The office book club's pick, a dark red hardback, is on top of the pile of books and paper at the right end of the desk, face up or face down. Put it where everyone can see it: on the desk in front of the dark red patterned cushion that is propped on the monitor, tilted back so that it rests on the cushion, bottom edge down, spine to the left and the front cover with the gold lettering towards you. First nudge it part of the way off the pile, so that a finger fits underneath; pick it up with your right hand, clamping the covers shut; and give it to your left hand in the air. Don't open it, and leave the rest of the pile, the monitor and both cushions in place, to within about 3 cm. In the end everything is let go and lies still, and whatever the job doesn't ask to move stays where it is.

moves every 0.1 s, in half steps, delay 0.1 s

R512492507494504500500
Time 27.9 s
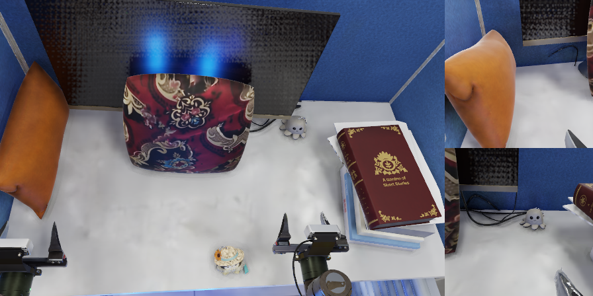C559 R580692318495510599600500505088 L429692306495507600599512505088

R523482516488508501500
R546456533478514502500
R563436547470518502500
R584436556464516505500
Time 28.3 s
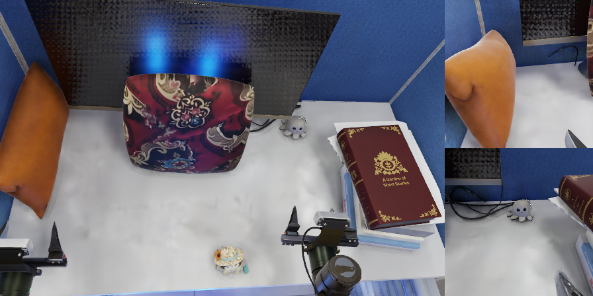C559 R588688322505523597600501495088 L429692306495507600599512505088

R594448559459512511500
R604470560463502517500
R606484558466494524500
R608496554472486528500
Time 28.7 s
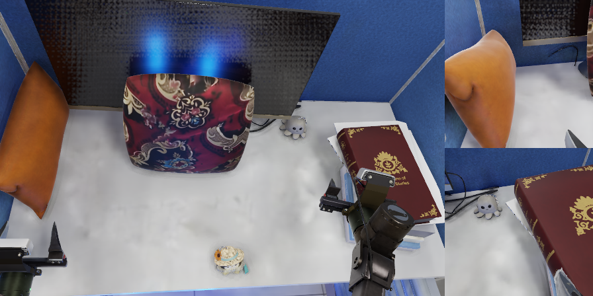C559 R609678334511547588599507484088 L429692306495507600599512505088

R606496554476482530500
R601500550478480530500
R593500547480480529500
R579500540482482527500
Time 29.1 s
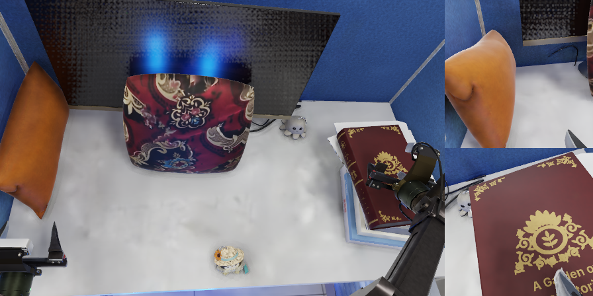C559 R632678345495561579597523488088 L429692306495507600599512505088

R570500533484486525500
R564504527488488523500
R564508523491490519500
R551514512493492514500
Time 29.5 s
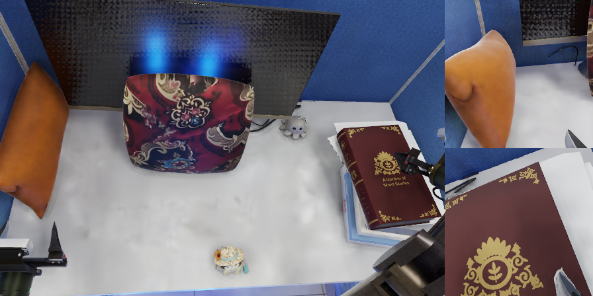C559 R650678353482567572593534491088 L429692306495507600599512505088

R536514503497494508500
R512504499502496506500
R498496500504496504500
R490490501504496504500
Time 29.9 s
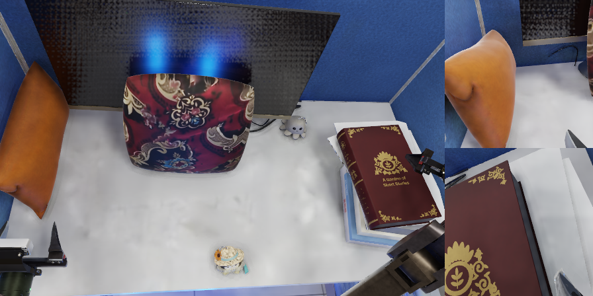C559 R658682353479569569592537491088 L429692306495507600599512505088

R490492501504496504500
R490494501
R492494501
R494496502
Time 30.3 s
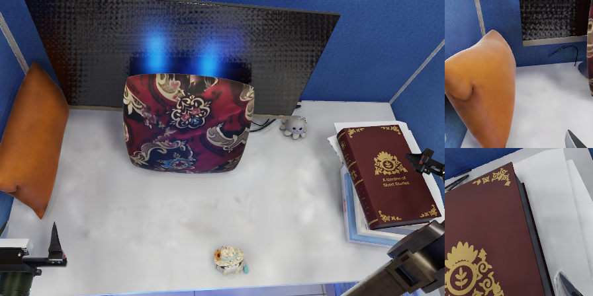C559 R657681353477568570592538493088 L429692306495507600599512505088

R498498500
hold
hold
hold
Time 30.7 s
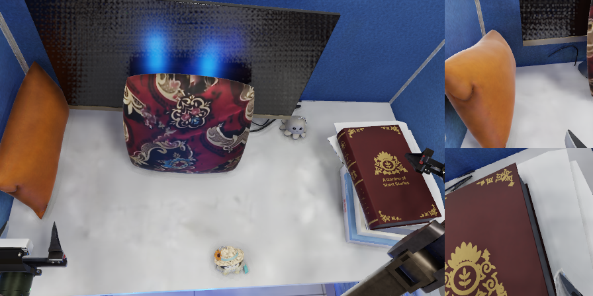C559 R656681354476567570592539494088 L429692306495507600599512505088

hold
R500514500
R500530500
R500554502
R502564502
R486546499502498494500
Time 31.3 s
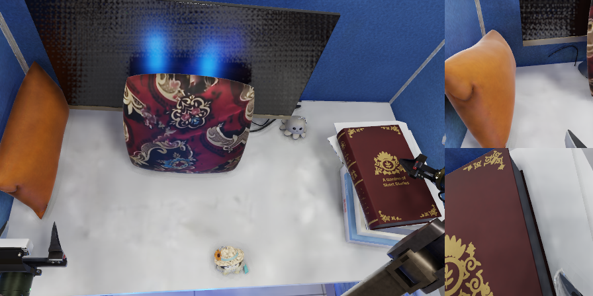C559 R656689353475567569591541493088 L429692306495507600599512505088

R468524496502496494500
R455508489500494494500
R447508488498492498500
R431508483494490504500
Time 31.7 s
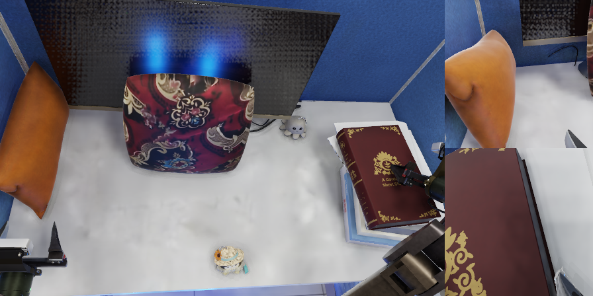C559 R653693352477566572593537496089 L429692306495507600599512505088

R423508482494488506500
R421510484494488506500
R421508484496488506500
R441508490495490508500
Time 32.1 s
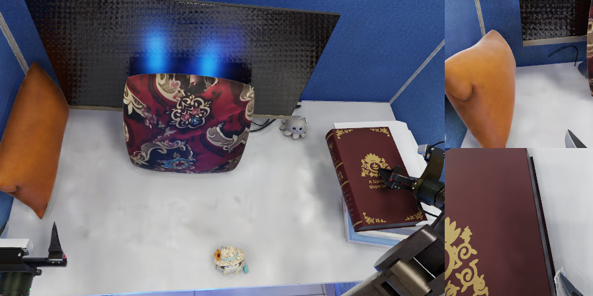C559 R643693349474566570594535501089 L429692306495507600599512505088

R462508493495494508500
R498482500495496508500
R522456504495496508500
R498428494497498488500
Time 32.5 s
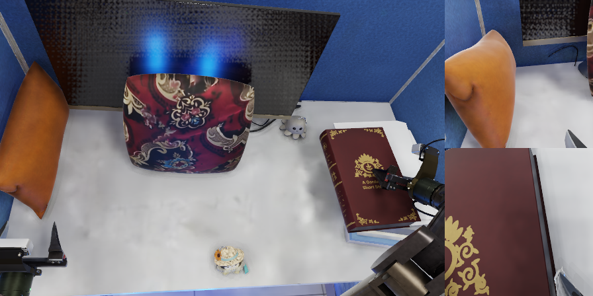C559 R640691349471567568593537503089 L429692306495507600599512505088

R469418482498500468500
R446440474496500446500
R442472474497502434500
R450492472495504427500
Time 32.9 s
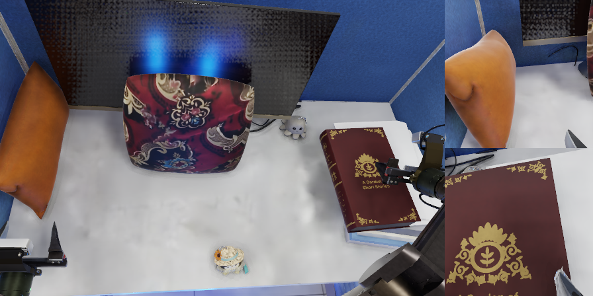C559 R633678346485572567599516505089 L429692306495507600599512505088

R458486477500506424500
R460480477500506422500
R460480477500506422500
R460482477502506424500
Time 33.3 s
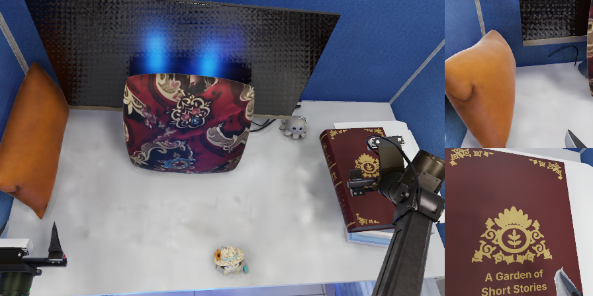C559 R621676340518573566595470507089 L429692306495507600599512505088

R462484475502508424500
R468490474504508424500
R470494472506510422500
R476508472508510422500
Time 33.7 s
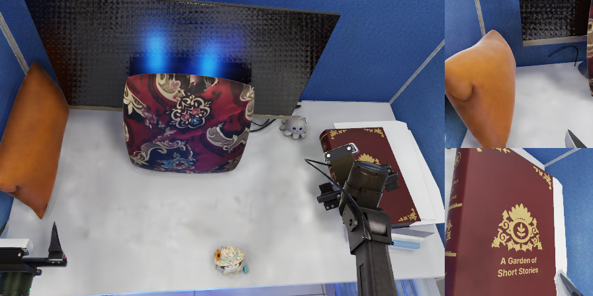C559 R610676335548558566571430510089 L429692306495507600599512505088

R478516472510510423500
R486526473511510427500
R490532475515512433500
R494528477514512445500
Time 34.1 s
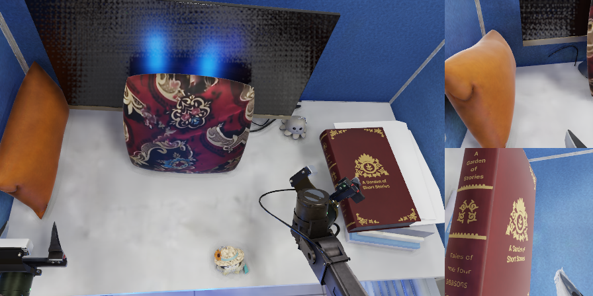C559 R604685331568529568531405510089 L429692306495507600599512505088

R495518480515510455500
R503516484514508467500
R507522486514508477500
R513520493513506489500
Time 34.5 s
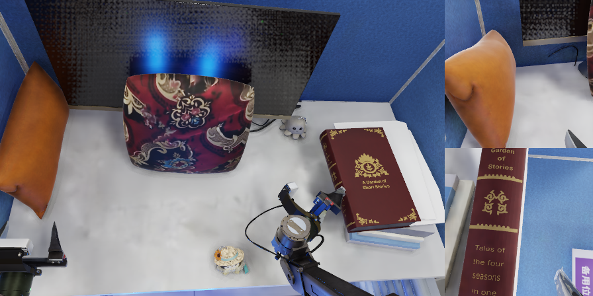C559 R603693329574507567502400507089 L429692306495507600599512505088

R516520495510506497500
R512506495510504501500
R506498494508504503500
R504494494506504502500
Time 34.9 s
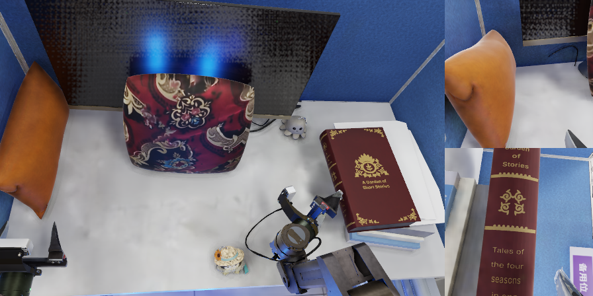C559 R604697329574502567498400504089 L429692306495507600599512505088

R507498492
R507498492
R505498492
R504498494
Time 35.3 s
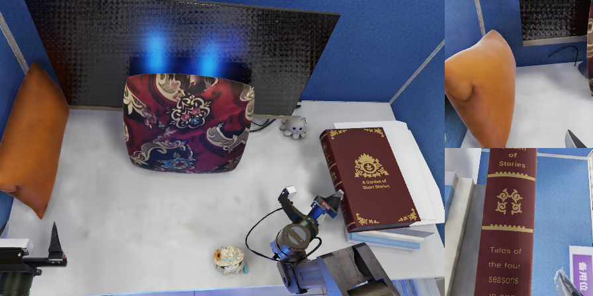C559 R604696329574501567499400503089 L429692306495507600599512505088

R504500494
hold
hold
hold
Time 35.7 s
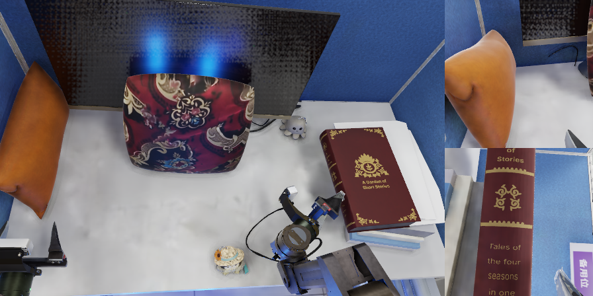C559 R605696328575501566499400502089 L429692306495507600599512505088

hold
R511500511500506500500
R523500520500514500500
R540500535500524500500
R553502544498530500500
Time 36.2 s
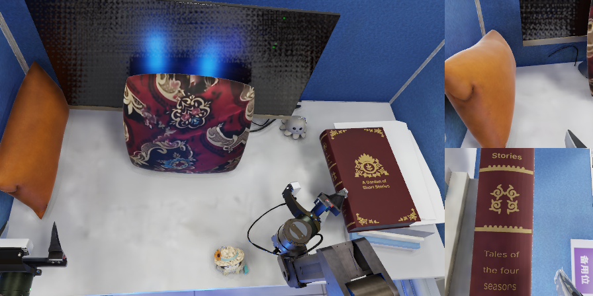C559 R608696331579500561500400501089 L429692306495507600599512505088

R553504540498522500500
R550504532496514500500
R536504525496506500500
R524504522
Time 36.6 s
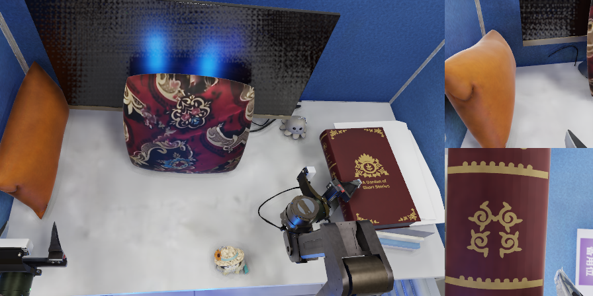C559 R618696338588501548500400501089 L429692306495507600599512505088

R511504513498496500460
R504502506500496500460
R500500504500498500460
R500504502496498500471
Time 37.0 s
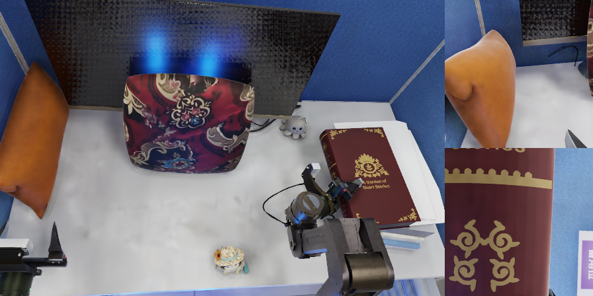C559 R620695339587500549500400500054 L429692306495507600599512505088

R500510502492498499477
R500510502492498499477
R500510502492498499477
R500510502492498499490
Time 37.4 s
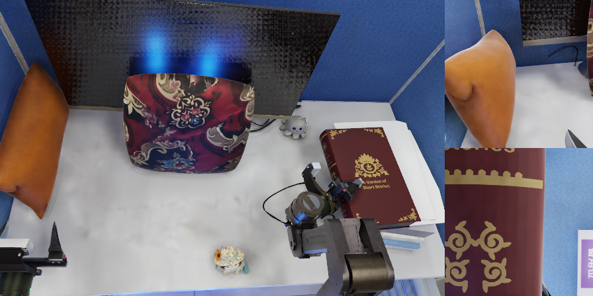C559 R620695340587500549500400499051 L429692306495507600599512505088

R500510502494498500490
R500510502494498500490
R498510502494498500490
R500508502494498500490
R500508502494498500490
R500510502494498500490
R500510502494498500490
R490488499494498500490 L504490500502500496500
R482470497494498500490 L506478500505502492500
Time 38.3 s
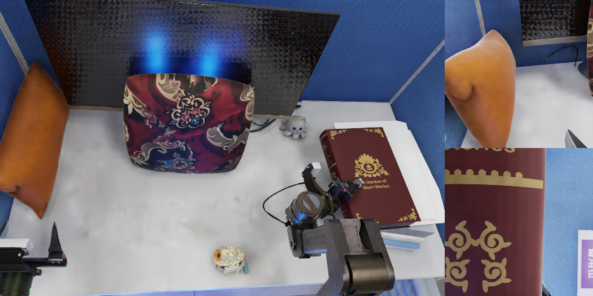C559 R620695339587500549501400499051 L429692306495507600599512504088

R459436483494490498490 L512478503503502480500
R438408475500480498490 L520482505502504472500
R420402464508464499490 L528478506503506460500
R417402456520454503490 L530466506503506454500
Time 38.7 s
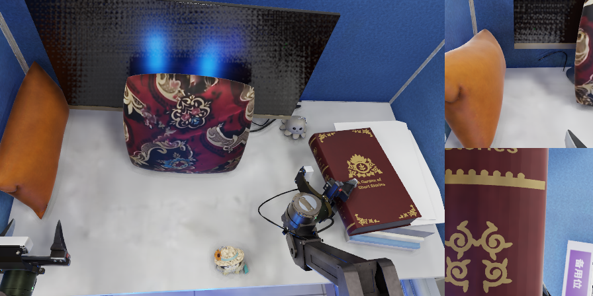C559 R612689335581506558498401512051 L433690306499507600600500501088

R416402448524452506490 L535454509504506444500
R412402447521450508490 L539452509502506440500
R400402446521448510490 L545450509501508434500
R388404446521444512490 L547448510501508430500
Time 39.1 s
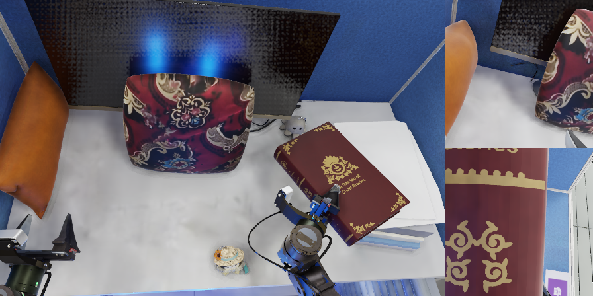C559 R594678326556506583494401512051 L441683308508506599594467494088

R379410451519446513490 L554448508497508428500
R379406453519452517490 L556448506495510425500
R379412461518460523490 L558450504493510425500
R382420467516464525490 L560452502491510427500
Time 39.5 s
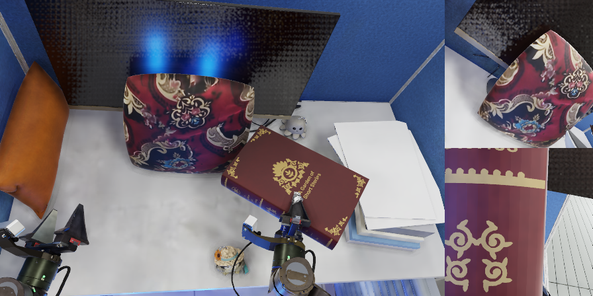C559 R567671317518506598486401509051 L453675309519504598570429490088

R379428481514466529490 L560454498489508431500
R374430493510466531490 L558456496489508433500
R369434512508468533490 L553462494488508439500
R364436526507468535490 L551466494488508443500
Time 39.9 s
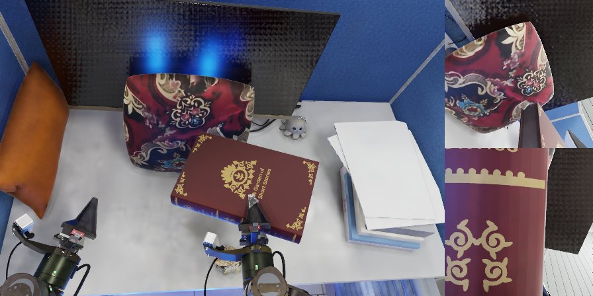C559 R541668315494507600482402505051 L465668308528502596535407492088

R363438538507470537490 L543470493490506451500
R368434546509474539490 L537474493489504459500
R397426542511482541490 L523478494492502471500
R423418534513488541490 L514484495495500480500
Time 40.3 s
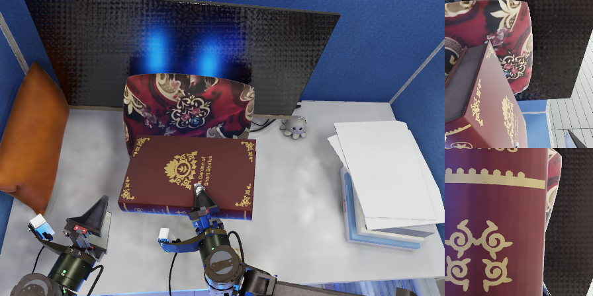C559 R515672321472513595479403507051 L474663307534501594508400499088

R466410522515500541490 L504492498499498490500
R491406511515504543490 L500492500
R507404509515508541490 L498494502
R507404509517508541490 L498494502
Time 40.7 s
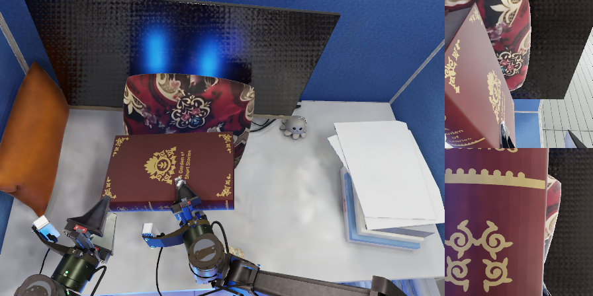C559 R507674324467515593479403508051 L475662306534501594502400500088

R506404506517508541490 L498494500
R506404506517508541490 L498494500
R506416504515506537490 L500496500
R504438502512504529490
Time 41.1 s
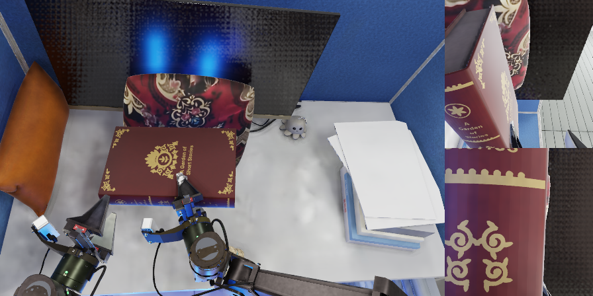C559 R508668325469509595486401505051 L475662306533500594501400500088

R500462500507500519490
R496478498503498510490
R494488498504496506490
R494490498502496506490
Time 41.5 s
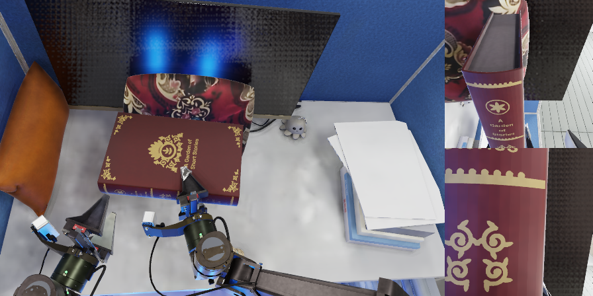C559 R508662325471504596494400502051 L475662306533500594501400500088

R496494498
hold
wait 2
L505500514
L510500531
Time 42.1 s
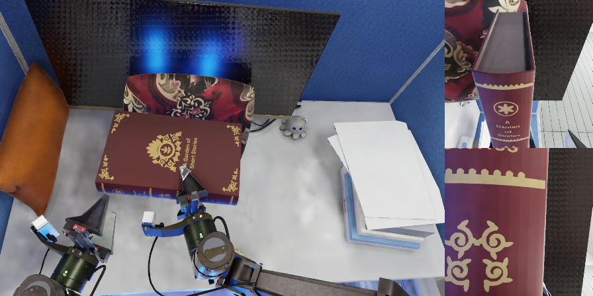C559 R508661325469502595497400501051 L475662307533500595501400500088

L520500552
L527498564
L529494568
L527492564
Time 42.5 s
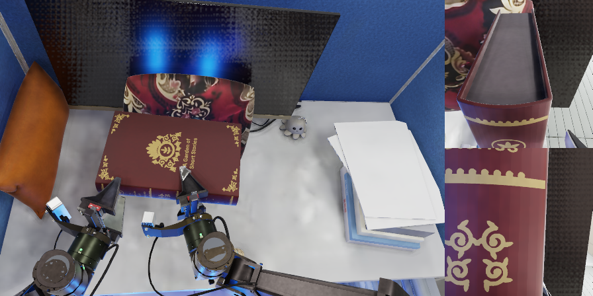C559 R508662325469502595497400501051 L479663317532502595503400501088

L522494556
L519496547
L515496535
L512496527
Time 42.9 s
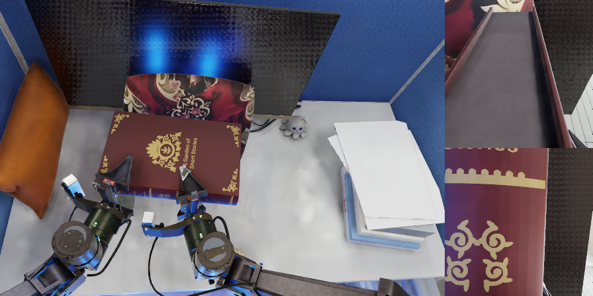C559 R508662325469502595497400501051 L483663328532502595502400501088

L505490512500502498484
L502486504500500498484
L500486500500500500476
L500488500500500500483
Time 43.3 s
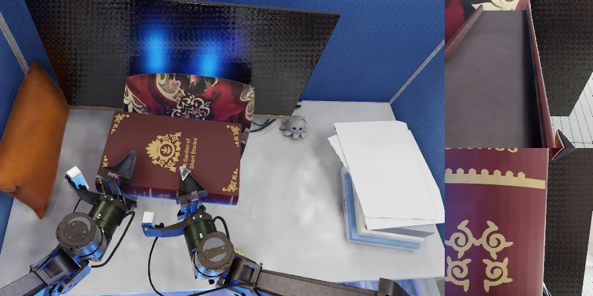C559 R508662325469502595497400501051 L484661331532501595501400501069

L498494498500500502461
L498490498502500500469
R498504502 L498488498502500498476
R500504502 L498488500502500498476
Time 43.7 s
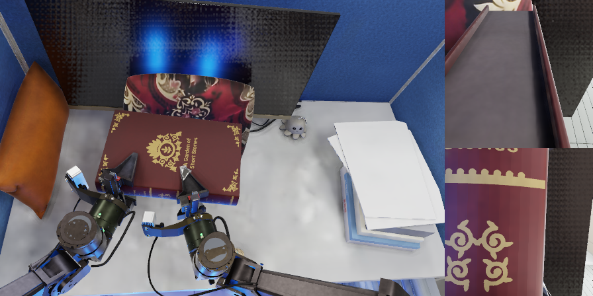C559 R508661325469502595498400501051 L484661331532503595502400502051

R500504502 L498490500502500498476
R500504502 L500490498
R500504500 L500490498
R500504500 L500490500
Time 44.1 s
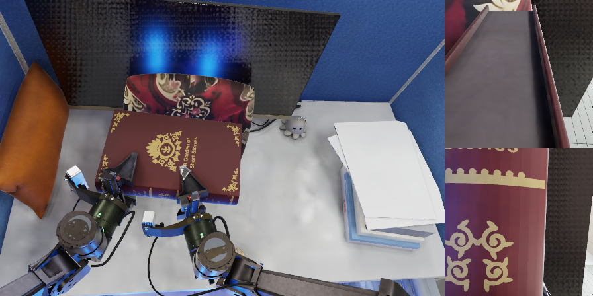C559 R508661325469502595499400501051 L484661331532503595503400502051

R500504502 L500492500
R500504500 L500492500
R500506500 L500494500
R500506500 L502494498
R502506500 L502494498
R502506500 L500496500
R502504500 L500496500
R500506500 L500496500
R502506500 L500496500
R502504500 L502496498
R500504500 L502496500
R500504500
R500504500 L500496500
R500504500
R500504500
R500504500
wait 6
R500506500500500498521 L500496500
R500508500500500498521 L500496500
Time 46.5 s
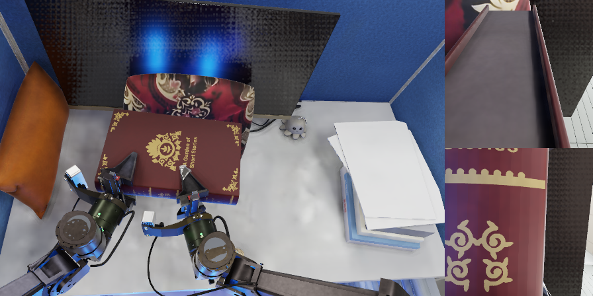C559 R508660325469501595498400501053 L484661331532503595503400502051

R500510498500500500533 L500494500
R502512496498500502520 L498488500
R505514488498500502510 L498482500504500494490
R508518479 L498478502507500492490
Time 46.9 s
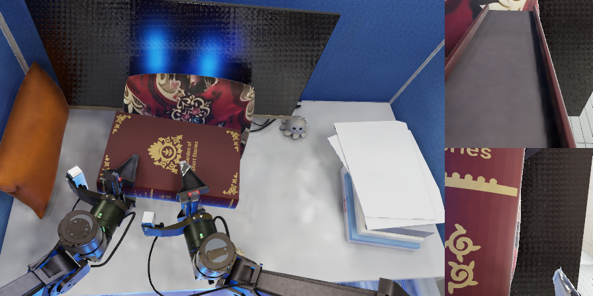C559 R508660325469500595498400499087 L484663331533506594506400504051

R513516455 L498478500507500492490
R519514439 L498480500507500492490
R525514440 L498484500504498494490
R530516446 L498490500
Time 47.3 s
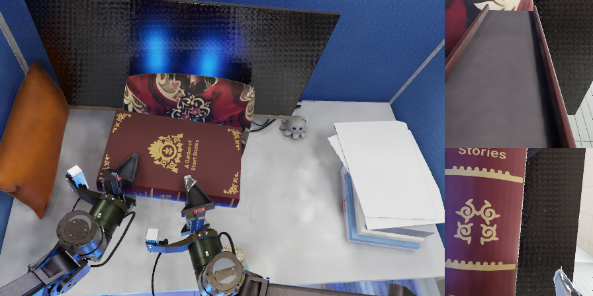C559 R511660316469499595499400499087 L484661331533503594504400502051

R539518455 L496496500
R547518463 L498496500
R569520483496500496500
R586520500496500494500
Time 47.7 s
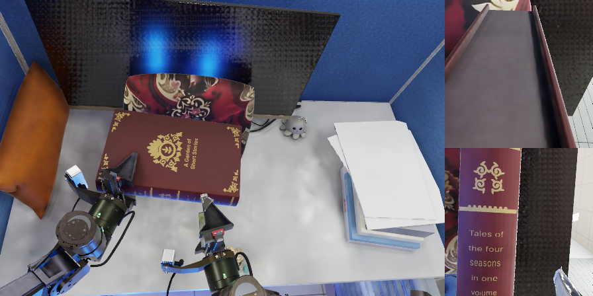C559 R520659308469499595500400499087 L484661331533503594503400502051

R597520513496498494500
R597522519496496494500
R593526521494494494500 L504496500501510508490
R591528519494492494500 L506496500503518516490
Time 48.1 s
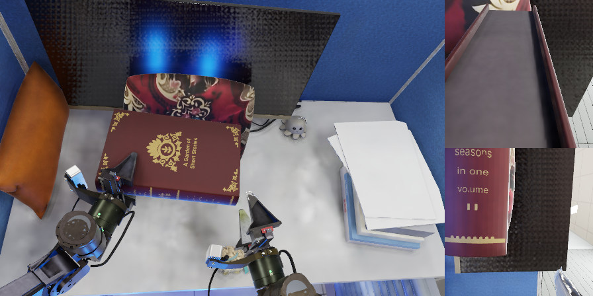C559 R542657311472497596502400497087 L484661331533503594503400502051

R573532515492490493500 L516500501508534531490
R555534512490490493500 L522504500511544543490
R541534511488490495500 L528510500512550549490
R535530511488490499500 L530512498514552549490
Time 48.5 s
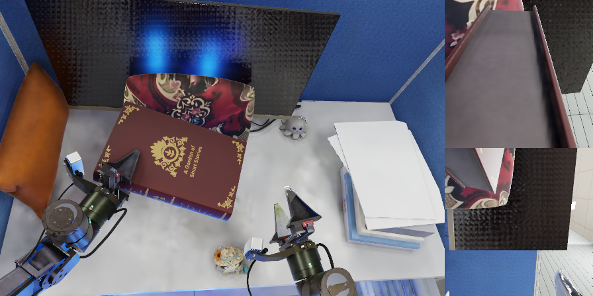C559 R559658314473496596499400496087 L485659332550504587519402494051

R531524508490488501500 L530514500519552546490
R529522508490488503500 L528522502523552546490
R520522505490490503500 L526530504525550544490
R512522505490490505500 L526534504525550542490
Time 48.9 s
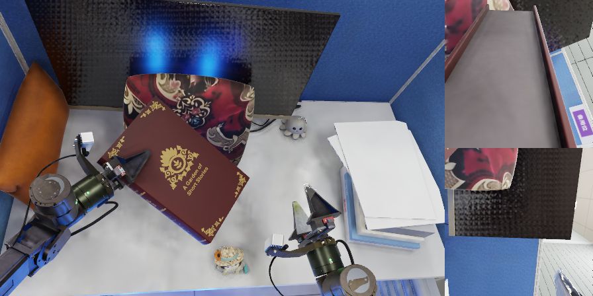C559 R569659316473497596497400496087 L489658333572508569537412471051

R502522504487492507500 L528538504527552540490
R494520504489494507500 L528542502529552538490
R492518501489494507500 L528548502532552534490
R496520502489496507500 L526552502530554532490
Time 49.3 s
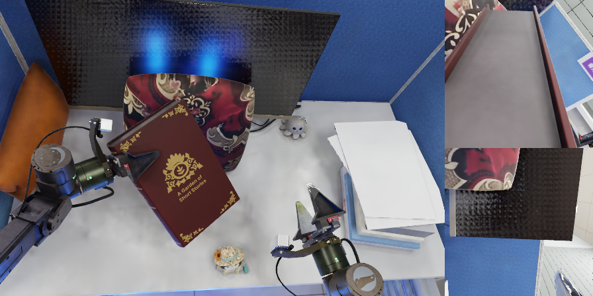C559 R570659317470498595497400497087 L493660336587511548542431441051

R496520502489498507500 L526556502532554530490
R496520504489498507500 L526558500532556526490
R500518504492500505500 L526562496532558522490
R502514502494500502500 L525564492533558518490
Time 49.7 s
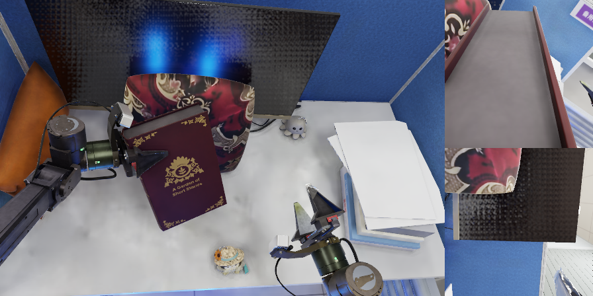C559 R569660317469500595499400499087 L497665342595517527532457416051

R500508500 L519556483523552512490
R498504500 L516546475514546507490
L509530463500536500490
L505516454490528495490
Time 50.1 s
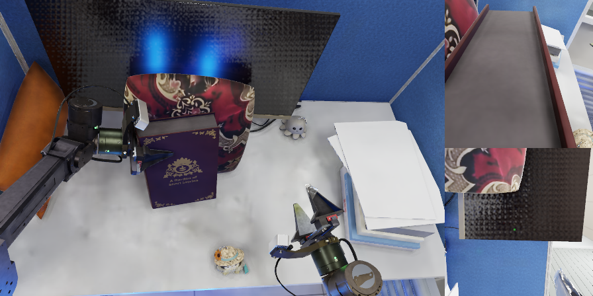C559 R570661317469502595499400501087 L500673348596524514519480404051

L506508450484524493490
L506506452483524491490
L504508452483522491490
L504510452481522491490
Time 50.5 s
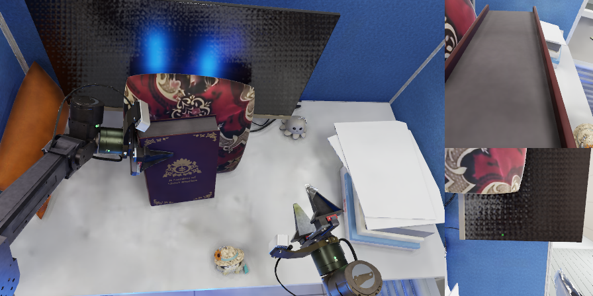C559 R569661317469502595499400501087 L500673347596524512517483403051

L503508456482520493490
L503506464484516495490
L502504474488512495490
L501500484492508495490
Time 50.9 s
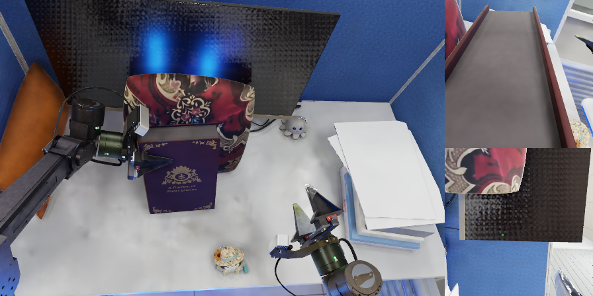C559 R569662317469502595499400501087 L500674343597523505510477403051

L501498488496506496490
L501500492
L500500496
hold
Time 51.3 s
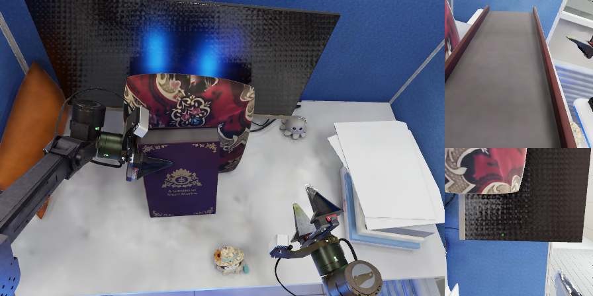C559 R569662317469502595499400501087 L500674342598521502507476403051

hold
hold
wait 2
L500514500500502506490
L500526500499502514490
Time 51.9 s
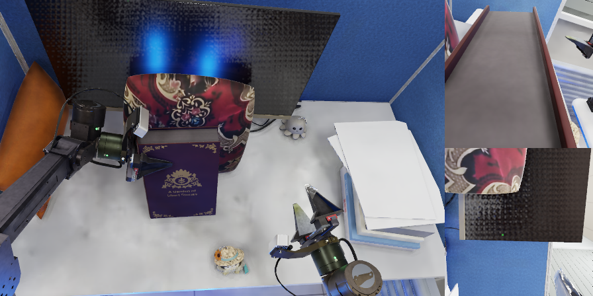C559 R569662317469502595499400501087 L500674342598521501507475403051

L500536500497502512490
L498540502499498508490
L498534504502496504490
L498526504
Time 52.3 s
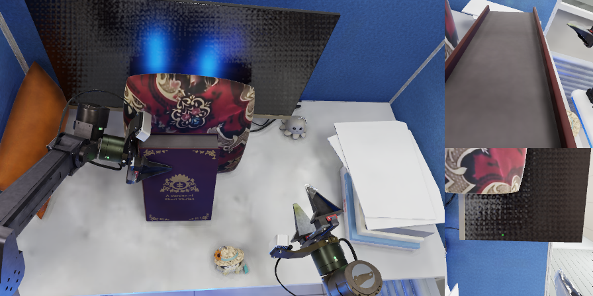C559 R569661317469502595499400501087 L500679341597524499505474404051

L498518506
L498518506500496506490
L498518506499496508490
L498518506499496508490
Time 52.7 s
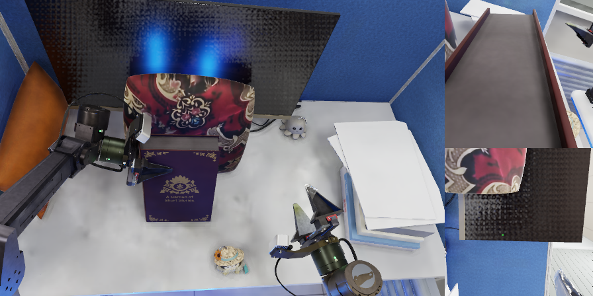C559 R569661317469502595499400501087 L501680341597523498504474403051

L498518506500494506490
L497518508500494506490
L497518508499494508490
L498518506499494508490
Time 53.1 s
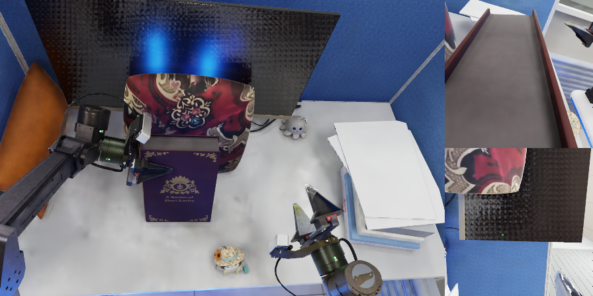C559 R569661317469502595499400501087 L501680341597523498504474403051

L497516508499494508490
L497516508499494508490
L497516508499494508490
L497516508499494508490
L497516508500494506490
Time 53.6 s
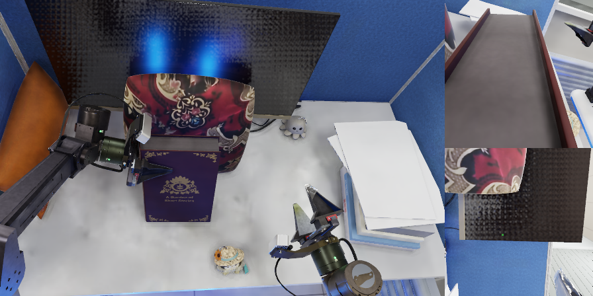C559 R569661317469502595499400501087 L501680340597523498504475403051

L497514508500494506490
L497514508500496506490
L497514508498496506490
L497514508498496506490
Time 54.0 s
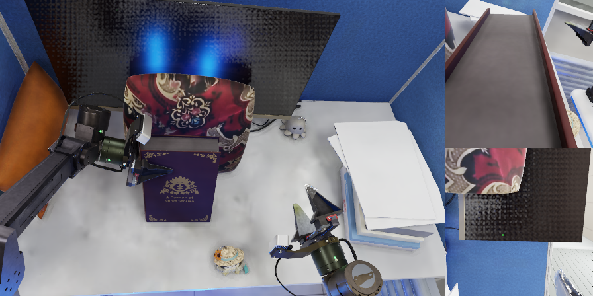C559 R569661317469502595499400501087 L501680340597523498504475403051

L497512508498496504490
L497512508
L497510508
L498510506
L498510506
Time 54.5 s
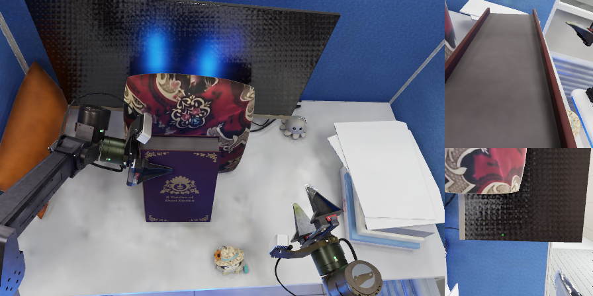C559 R569661317469502595499400501087 L501680340597524498504475403051

L498510506
L497504510498496504514
L497500512496496504512
L493496512494498500514
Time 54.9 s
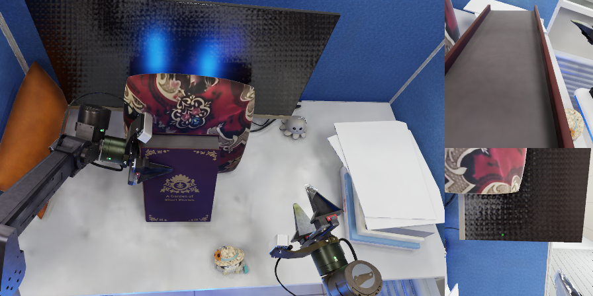C559 R569661317469502595499400501087 L500682343596529502510475404057

L497470492491508485505
L487460485489504481505
L475458486490498479500
L463454487492492479505
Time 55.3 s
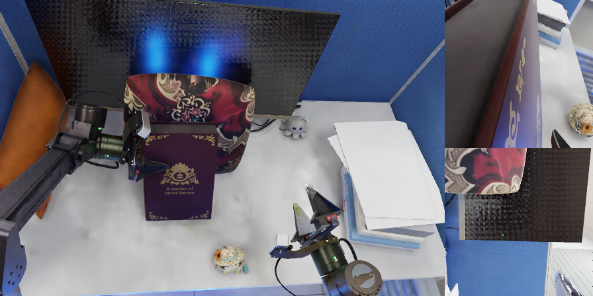C559 R569661317469502595499400501087 L496686347594533510520471406068

L461448487495490480500
L457446485497490482505
L457450485497490482500
L456446477497488484509
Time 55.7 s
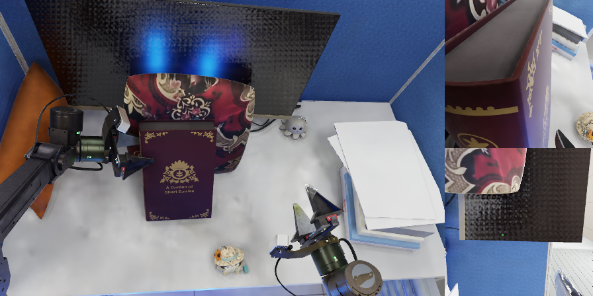C559 R569661317469502595499400501087 L485683349592532524534468412074

L454442471501486484508
L460424447505480486510
L465414427507476488506
L483406408509476491500
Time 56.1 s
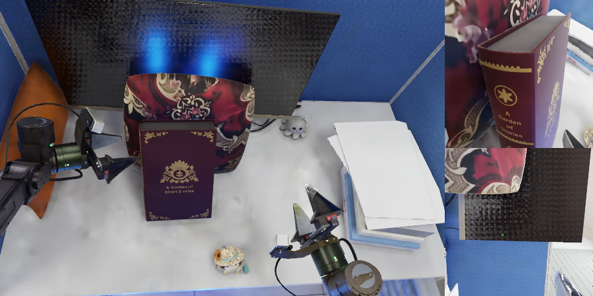C559 R569661317469502595499400501087 L474677346584531544553468421086

L495412399509476491500
L509442428505490490500
L519468461501506490500
L520490477497514490500
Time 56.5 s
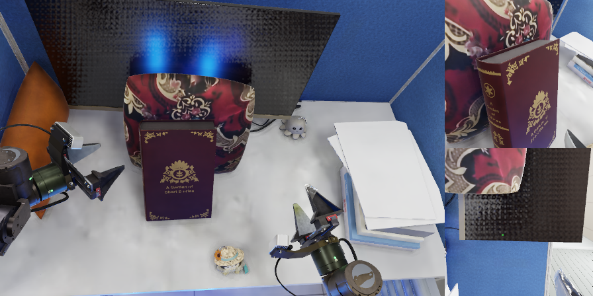C559 R569661317469502595499400501087 L470665334573529562569473433087

L522486476499518490500
L524482476501520490500
L524480476501520490500
L522482478501518492500
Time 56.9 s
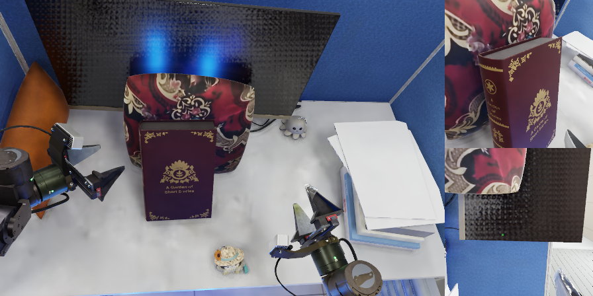C559 R569661317469502595499400501087 L470666334573529562568471433087

L515486483500512494500
L511490487500510496500
L507494492500506496500
L504498496
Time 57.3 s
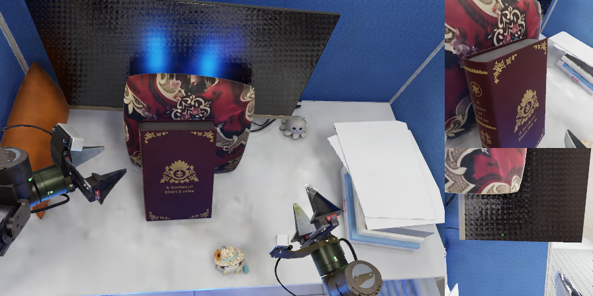C559 R569661317469502595499400501088 L472664332577527557563469429087

hold
hold
hold
hold
hold
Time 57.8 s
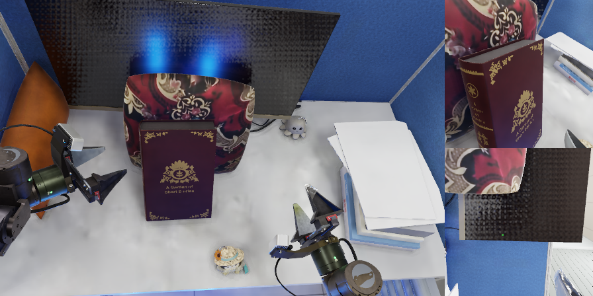C559 R569661317469502595499400501088 L472664332578526557562468428087

hold
hold
hold
hold
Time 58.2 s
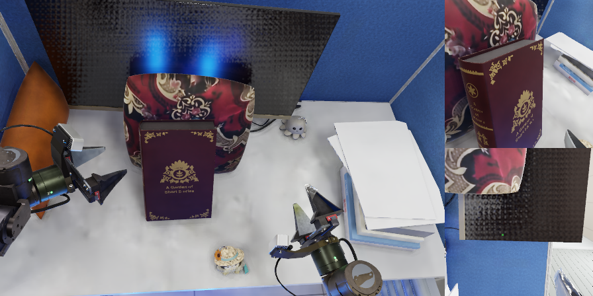C559 R569661317469502595499400501088 L472664332578526557562468428087

hold
hold
hold
hold
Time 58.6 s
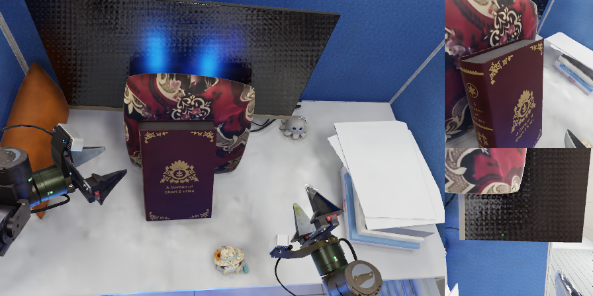C559 R569661317469502595499400501088 L472664332578526557562468428087

hold
hold
hold
hold
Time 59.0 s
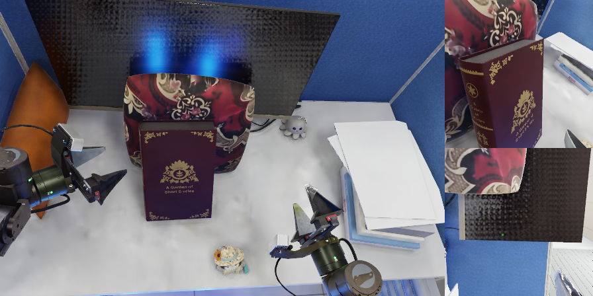C559 R569661317469502595499400501088 L472664332578526557562468428087

done
